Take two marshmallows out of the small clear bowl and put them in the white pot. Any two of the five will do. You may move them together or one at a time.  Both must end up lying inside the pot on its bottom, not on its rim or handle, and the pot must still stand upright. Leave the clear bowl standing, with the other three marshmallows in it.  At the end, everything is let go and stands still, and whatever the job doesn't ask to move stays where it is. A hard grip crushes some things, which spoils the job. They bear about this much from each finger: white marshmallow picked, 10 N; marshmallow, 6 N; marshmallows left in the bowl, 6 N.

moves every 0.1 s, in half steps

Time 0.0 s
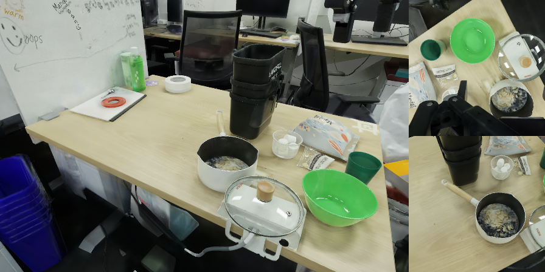C533 R558519344512599499414510450089e645439272

R502510513500506500460
R502520528499512503460
R508550565501528504460
R511578599500544507460
R518604626498556508467
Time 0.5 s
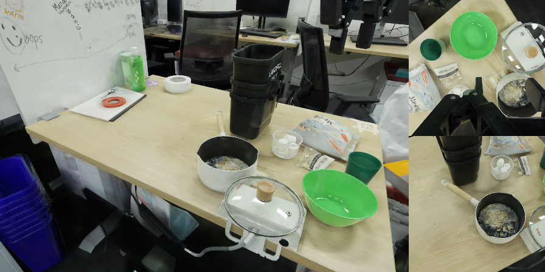C533 R559524353509600498408508462051e642439276

R520618639498564508477
R520624643497568509486
R517624643497568509500
R515624640498570511500
R510622639498570511500
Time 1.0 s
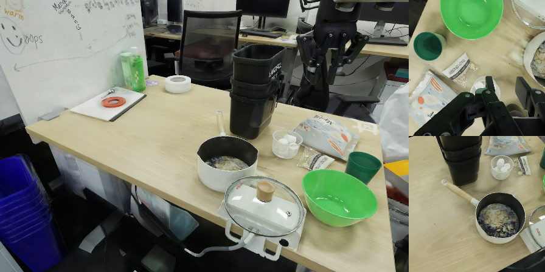C533 R565547379502600495400502502033e632440293

R506622636498570511500
R501626637496570512500
R495638624496570512500
R490650610496570512500
R484650576498564511500
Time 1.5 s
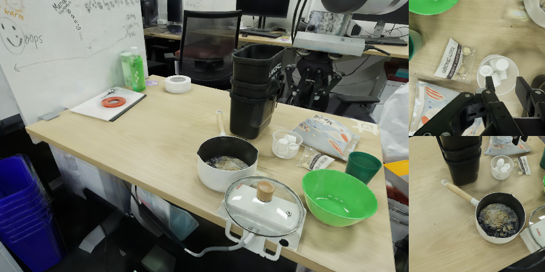C533 R567572401493600496410495543033e623447313

R478644546497558509500
R479608519497544507500
R485574506499534506500
R485534503501522504500
R487510502501514504500
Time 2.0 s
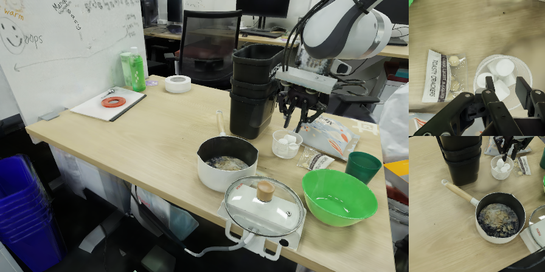C533 R566591404489599497422494562033e617454325

R490496500499508503500
R492494498499506503500
R492494498
R492494498
R494494499
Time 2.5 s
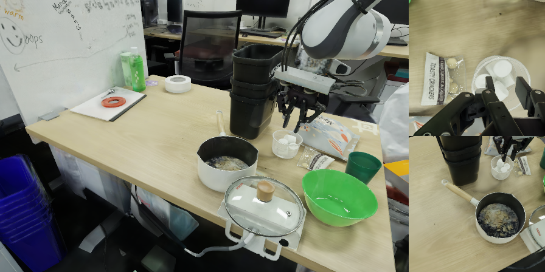C533 R565591404488599497423493563033e617454325

R496496498
hold
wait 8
R499514503
R498528508498498501500
R497544509
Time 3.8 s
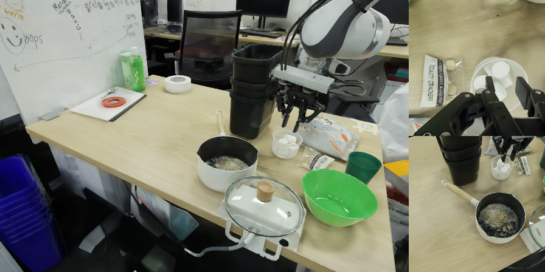C533 R564591404488599497424493564033e617454325

R495560511
R492564510
R490564510
R488554511
R485544510
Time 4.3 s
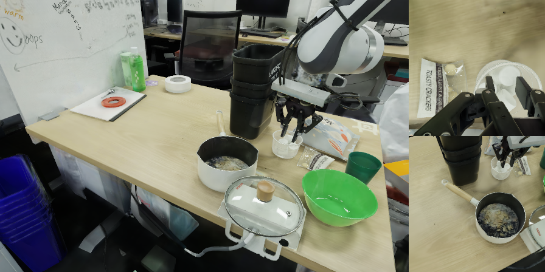C533 R565599404488599497425493565033e614458329

R485534510
R485526510499494503500
R485522510499494503500
R488520511499494503500
R488518511499494503500
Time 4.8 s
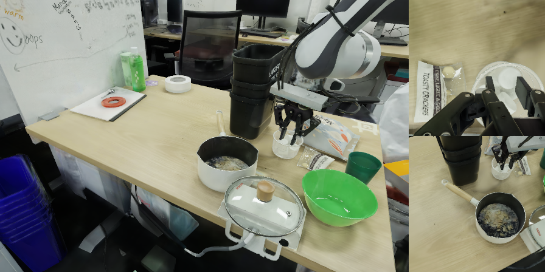C533 R564602404488599497425493566033e614459330

R488518511499494503500
R488516508499494503489
R488516508499494503489
R491514508499494503491
R495512506
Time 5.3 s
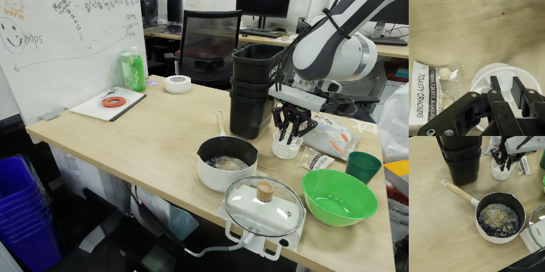C533 R563603405488599496423493564022e613460331

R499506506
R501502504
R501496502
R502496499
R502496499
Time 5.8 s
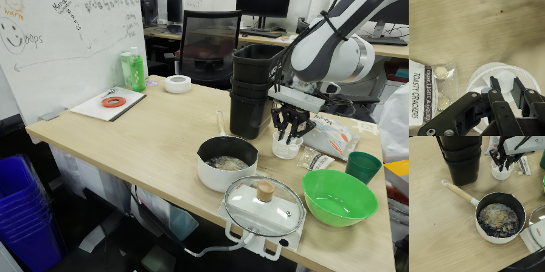C533 R563604405487599496423492563021e613461332

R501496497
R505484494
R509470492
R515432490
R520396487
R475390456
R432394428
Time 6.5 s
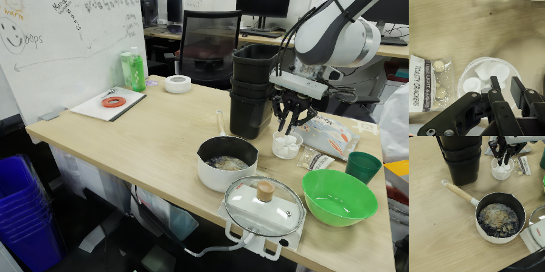C533 R560593407485599497423490563021e615457328

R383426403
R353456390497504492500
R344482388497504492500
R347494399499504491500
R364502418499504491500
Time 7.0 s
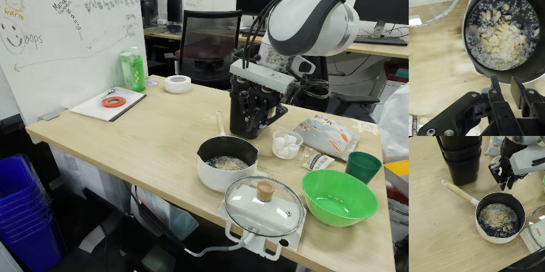C533 R530585387483599496422489562021e609454319

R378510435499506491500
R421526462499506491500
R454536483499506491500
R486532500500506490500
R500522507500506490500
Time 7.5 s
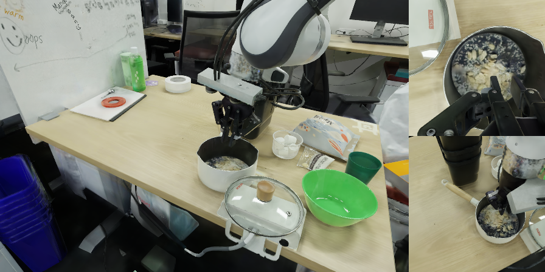C533 R516588379484599495422490562021e602458319

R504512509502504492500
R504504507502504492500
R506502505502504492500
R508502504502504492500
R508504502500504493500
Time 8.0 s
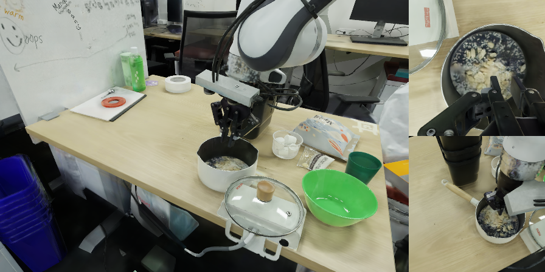C533 R516589380486599496423491563021e601459320

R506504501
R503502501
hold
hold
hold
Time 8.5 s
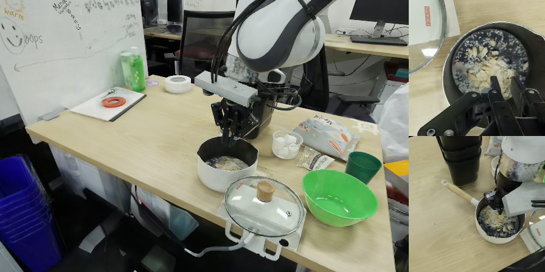C533 R516589380488599496423493564021e600459320

hold
hold
R516498506501502502512
R532498512499506503512
R577494528497518502510
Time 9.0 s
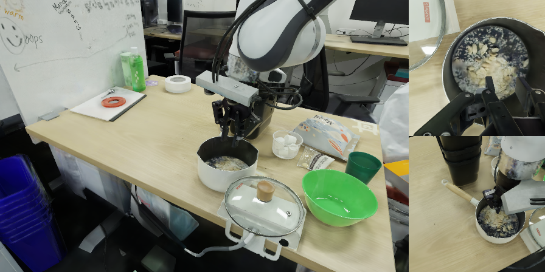C533 R518589382488599496424493565033e601459320

R617492541493528504500
R652488554490542510500
R670482561487552513500
R671482570488554515500
R667486575491554516500
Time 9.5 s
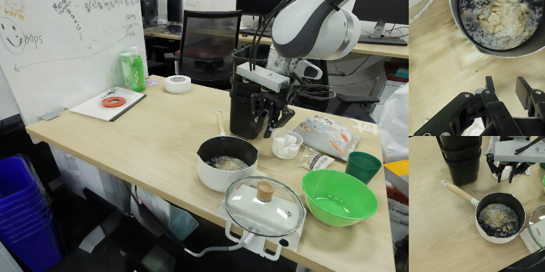C533 R545589396484599493447498585033e610456323

R640500571495540513500
R617512565495530511500
R575522543498516508500
R541530525500506507500
R511524509500500507500
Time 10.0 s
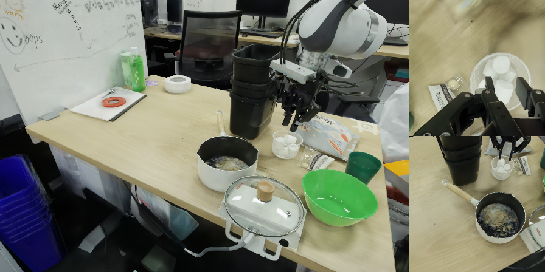C533 R565592407481598493463500593033e616456327

R498516504503498508500
R492508506503498508500
R491502508503498508500
R491500508503498508500
R493500507503498508500
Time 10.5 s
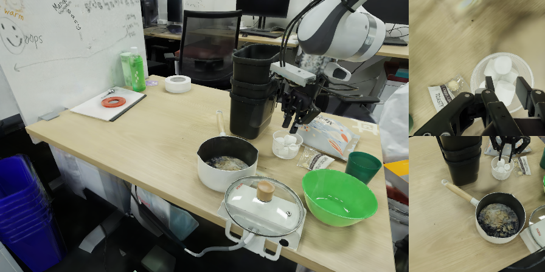C533 R565593407480598492463500593033e616457328

R495502506504498507500
R498502504
hold
R502502496
R501500494
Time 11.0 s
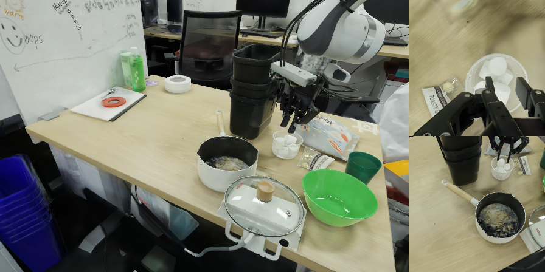C533 R564594409478597494462497592033e616457329

R503500493
R503500493
R503498493
R502496496
R501496497
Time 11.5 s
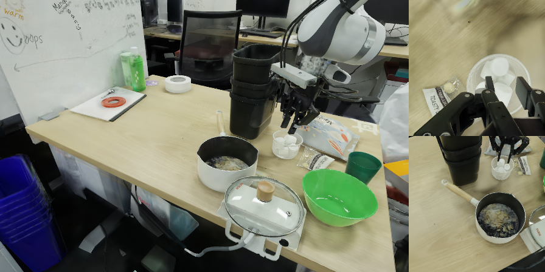C533 R564594408478597494462497592033e616457329

R502494499
R502494499
R498508497502504499500
R493522497502506496500
R489538495504506495500
R485550496504508495500
R483556497502508496500
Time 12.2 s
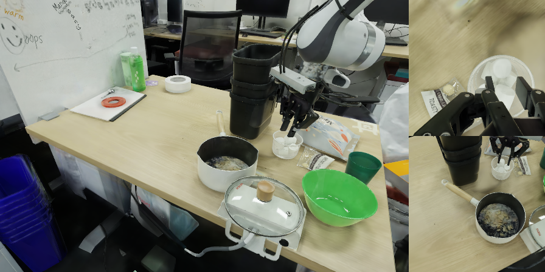C533 R564597407479598496463495593033e615458329

R483556500501506497500
R487550502499506498500
R487542506
R488532508
R487526509
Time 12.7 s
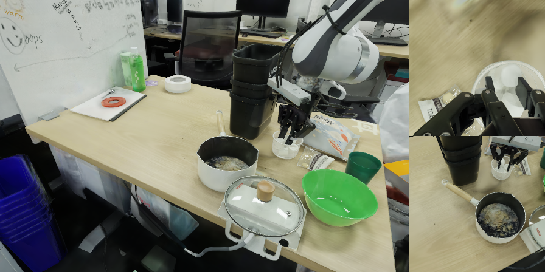C533 R563604406479598497464495593033e613460332

R487522509
R487520509
R487518509
R487516509
R487516509499502498488
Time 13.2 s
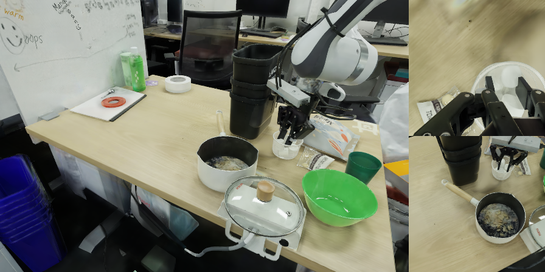C533 R563604406479598497464495593032e613461332

R488514508499502498488
R492512506499502498490
R496506505
R499502503
R502498503
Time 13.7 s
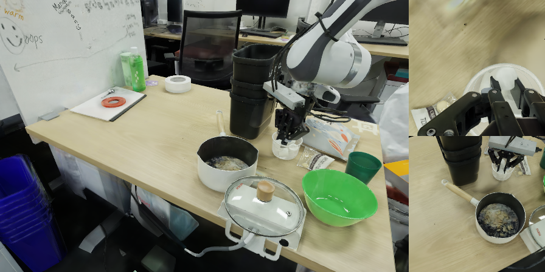C533 R561607407479598497465496594021e611463334

R506496501
R506496501
R506496498
R503496498
R508484494
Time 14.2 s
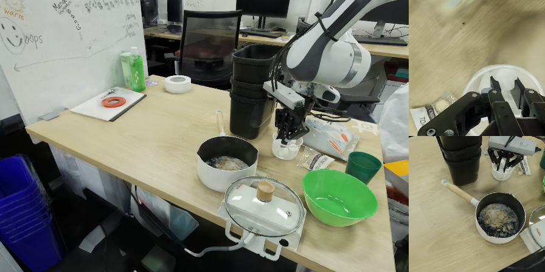C533 R561607407479598497465496594021e611463333

R513472491
R521434488
R528398484
R482388456
R433392427
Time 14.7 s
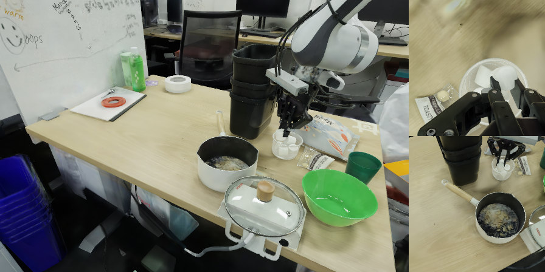C533 R560596408479598498466495594021e612459329

R380422402
R351452391
R344478391
R347492399
R362500418
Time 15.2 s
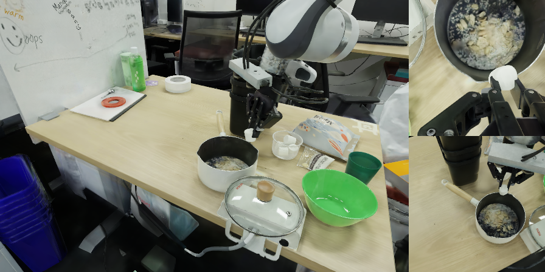C533 R531587389479598496465496594021e606455319

R371508435
R409522463
R443534483
R472530502
R489520512
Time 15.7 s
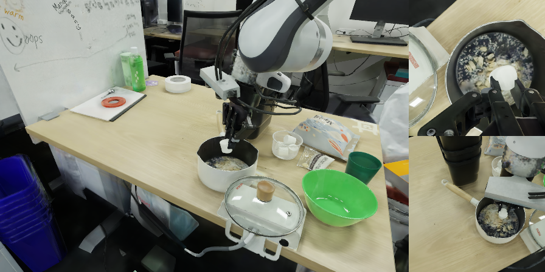C533 R517590380480598496465497594021e600459317

R495510513
R495502511
R497500509
R498500508
R498502504
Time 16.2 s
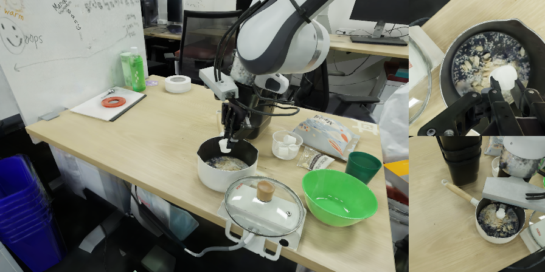C533 R516591382480598497465496594021e599459318

hold
hold
hold
hold
hold
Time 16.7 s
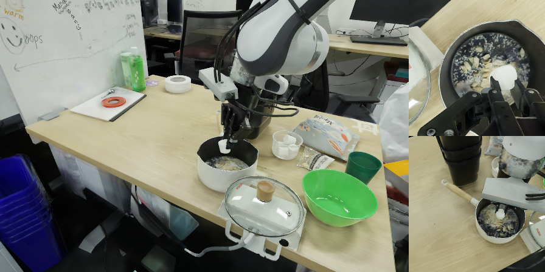C533 R516591382480598497465496594021e599460319

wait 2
R497516499
R493532500
R487558499
R481578501
R480584499
R480584499
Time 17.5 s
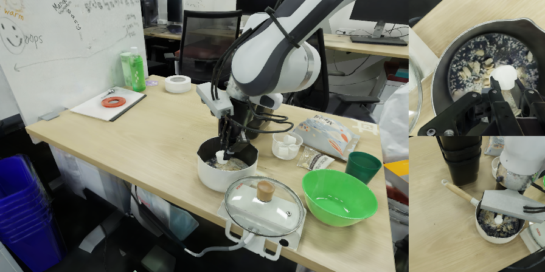C533 R515602381480598497465496593021e595465322

R481568501
R484552501
R487534502
R490520500
R492510498
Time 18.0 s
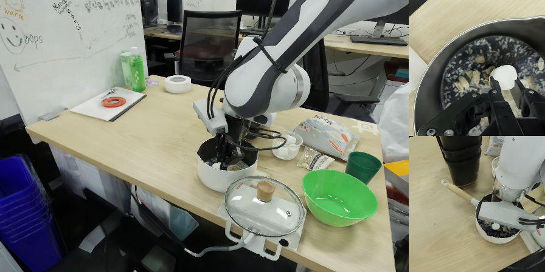C533 R513611381481598497465496593021e591471325

R496502498
R496500498498500501512
R498500497498500501512
R498500497498500501510
hold
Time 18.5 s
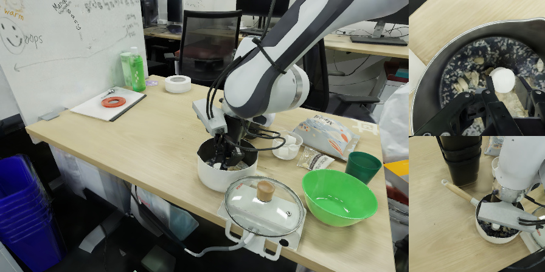C533 R512611381480598497465496594033e591471325

hold
hold
hold
hold
hold
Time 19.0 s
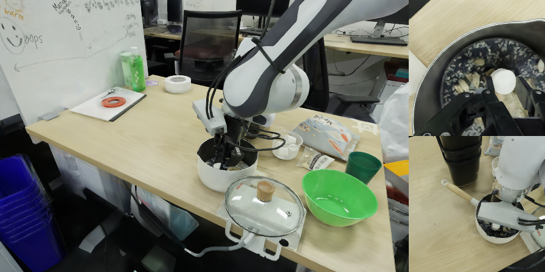C533 R512611381480598496466496594033e591471325

hold
R507488500
R513476498
R522442497
R534408496
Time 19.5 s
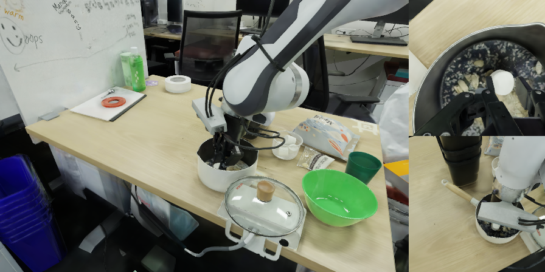C533 R511609381479598497465496594033e592470324

R566374501502500496500
R598354506502500492500
R643376521506500481500
R673408534514498471500
R692448548519498460500
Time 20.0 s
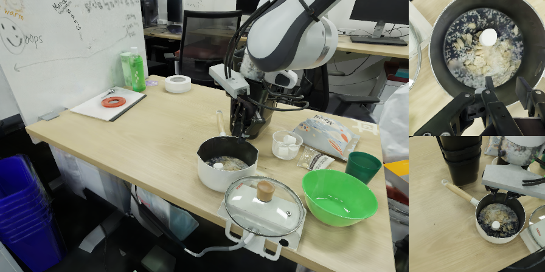C533 R527589389485599501463494593033e601458318

R696476553521500457500
R685496563521502457500
R675504572521502459500
R646518572516504470500
R622530572511504478500
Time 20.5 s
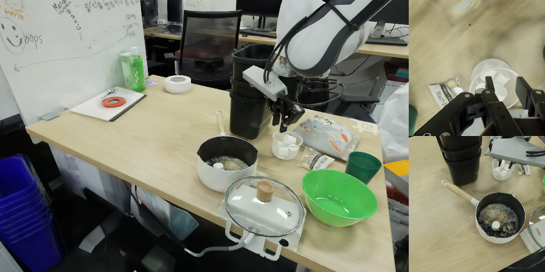C533 R558589404508599512460492591033e605455317

R581538551508504487500
R549542537504502492500
R524530525505500497500
R511516517505498497500
R505504514505496497500
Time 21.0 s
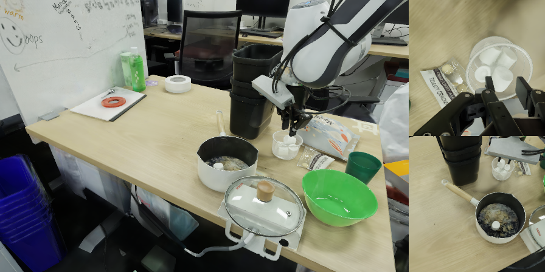C533 R566596408512598513462493592033e604458321

R506498513
R505496511
R507496510
R506498508
R506498505
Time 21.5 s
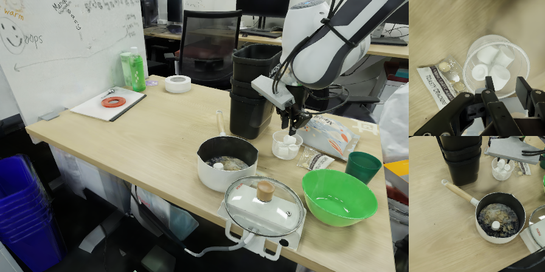C533 R566595409513598515460492591033e604458321

R505500504
R504500502
hold
hold
hold
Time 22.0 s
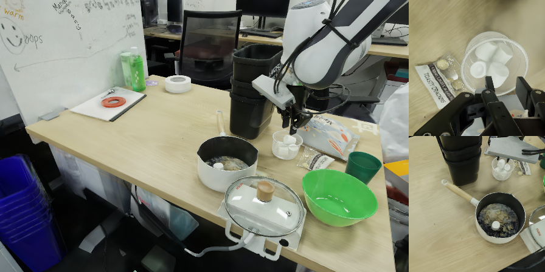C533 R566595410513598515460491591033e604458321

hold
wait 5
R500514500
R501526502499500503500
R503540505
R504550507
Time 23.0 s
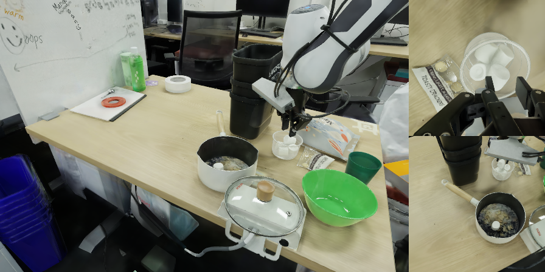C533 R567598410513598516460490591033e603459322

R506550505
R504546507
R502538506
R497530507
R495520506
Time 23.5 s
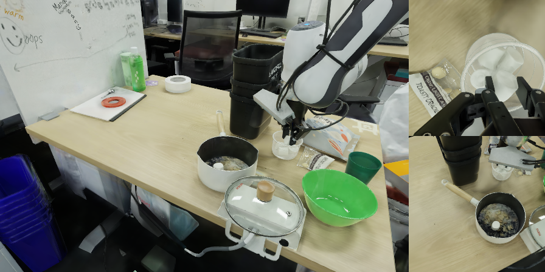C533 R569606411513598516460490591033e601463325

R495516506
R493510507
R493508507
R492506506
R492506506
R492504506
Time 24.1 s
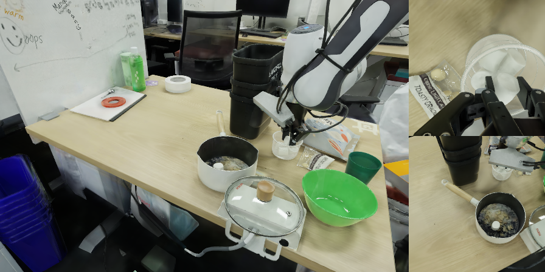C533 R569607411513598516460490591033e600464326

R492504506
R493504504
R498502504
R498502501
hold
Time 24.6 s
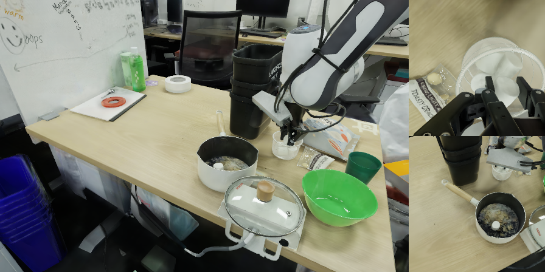C533 R568608412512598515462490592033e600465327

hold
hold
hold
hold
hold
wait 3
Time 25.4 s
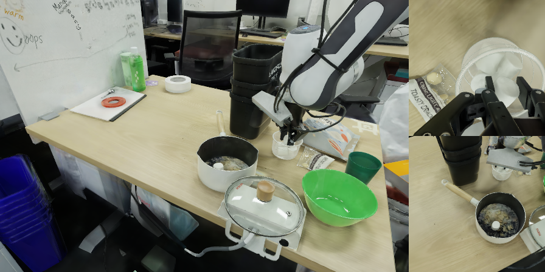C533 R567608412512598515461490591033e600465327

R503498498499500498488
R503498498499500498488
R502498499499500498491
hold
hold
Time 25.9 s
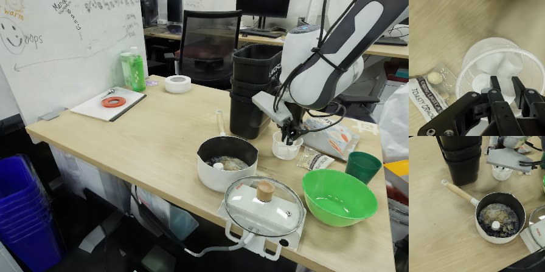C533 R568608412512598515461491591021e600464327

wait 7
R501490494
R502480492
R502452482
R501424473
R475406449
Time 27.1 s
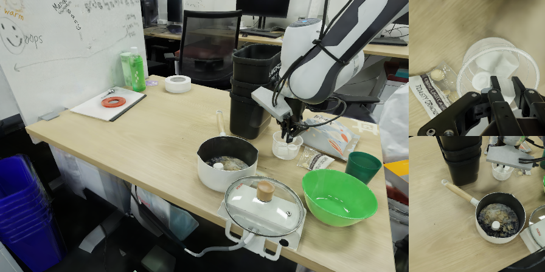C533 R566603411512598514461492592021e601462324

R452396426
R415412408
R387434398
R369456400
R360472409
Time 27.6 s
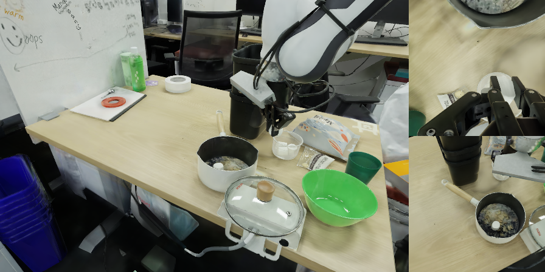C533 R546589394511599513458493591021e601455313

R353482423504504499500
R346488438506506498500
R359504456506506498500
R368520469505506497500
R411538490505506497500
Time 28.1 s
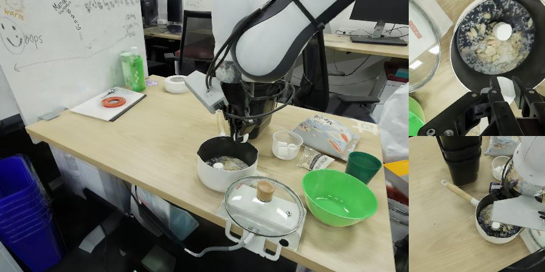C533 R520585380511599513457492590021e594458309

R450550508505508497500
R478544517503508498500
R492530517504508499500
R493516514503508501500
R493506512504508502500
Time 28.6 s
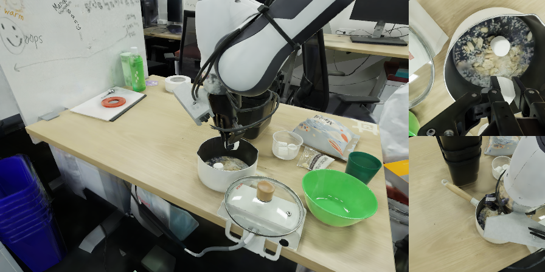C533 R516590380513598514457493590021e589463310

R493504512504508502500
R495506511504508502500
R497508509503506501500
R497508507
R497506507
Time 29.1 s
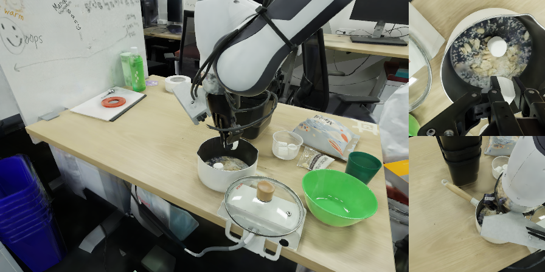C533 R516591381513598514460492592021e589464311

R498504504
R498500504
hold
hold
hold
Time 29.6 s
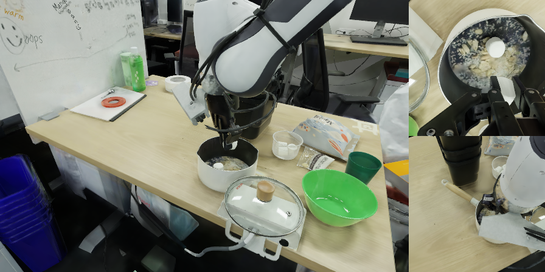C533 R516591381513598514461492592021e588465311

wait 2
R503516505
R507532510
R510560515
R512584518
R514590517
R513590515
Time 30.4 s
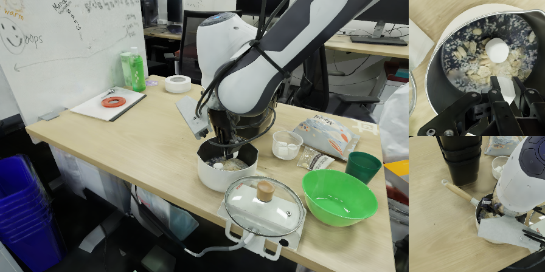C533 R518602384513598515461491592021e585469313

R510572510
R504554509
R500534507
R498522504
R497512502
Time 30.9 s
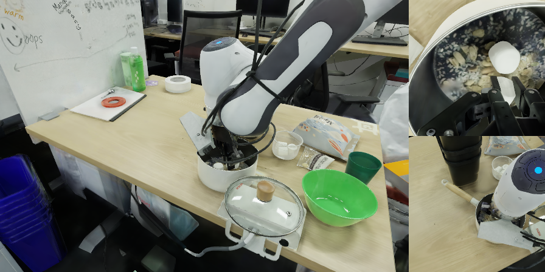C533 R519611385513598516460491591021e582474315

R498506501
R497504499498500504512
R497502499498500504512
R499502498497500502510
hold
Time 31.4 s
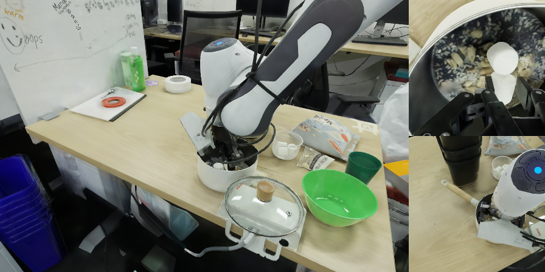C533 R519611385513598516460490591034e582474316

R501504497
R499504496
R498502494
R497502495
R497500495
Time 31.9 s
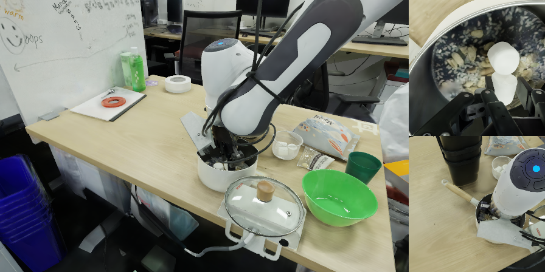C533 R519612385512598515461491592034e582474316

hold
R499490496
R501478494
R501450487
R501420480
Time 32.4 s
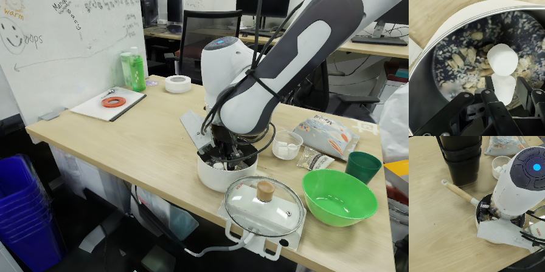C533 R518610385511598515460491591034e583473316

R501380473
R502350464
R510346464499500496540
R517354469499500496540
R521390478501500494540
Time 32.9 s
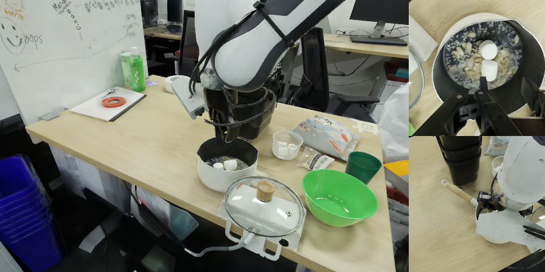C533 R514589383509599514461490591046e589464311

R522424490500500493540
R524460493502500492533
R524482496502500492524
R522492497503500493515
R522492497503500493505
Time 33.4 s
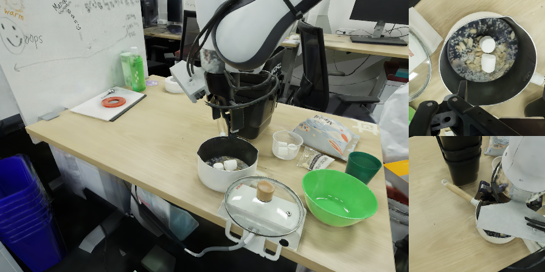C533 R514581382509599514460491591089e592460310

R522492497503500493500
R522492497503500493500
R519492496503500493500
R515492497
R509492496
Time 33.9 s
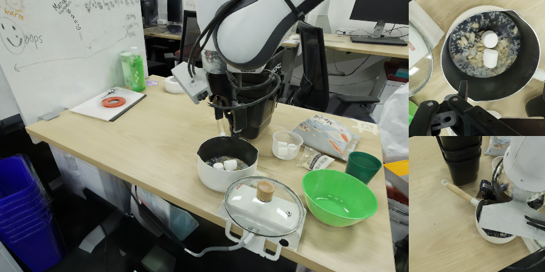C533 R516580382512598514460492591088e592460309

R506494498
R503496498
hold
hold
hold
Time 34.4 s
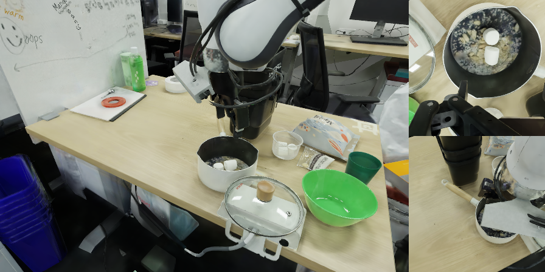C533 R517579381512598515459491591088e593459308

hold
R497502502
R497502502
R497502502
R497502502
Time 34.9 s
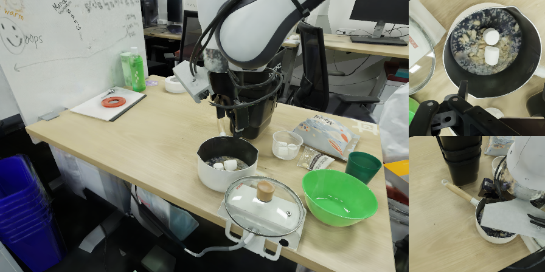C533 R517579381512598515460491591088e593459308

hold
hold
hold
hold
hold
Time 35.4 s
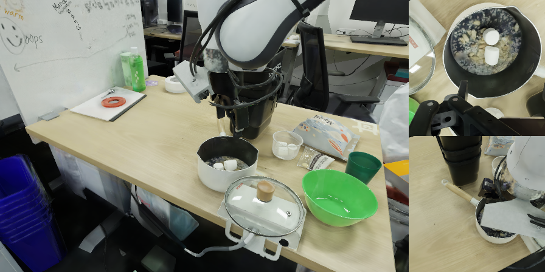C533 R517579381512598515460491591088e593459308

hold
R497502502
R497502502
hold
hold
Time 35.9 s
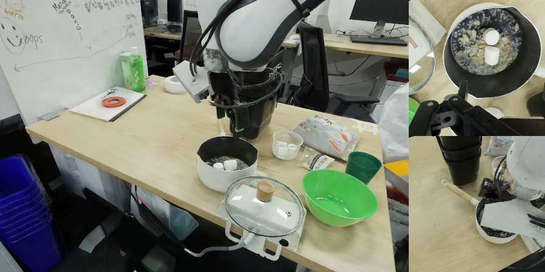C533 R517579381512598515460491591088e593459308

done
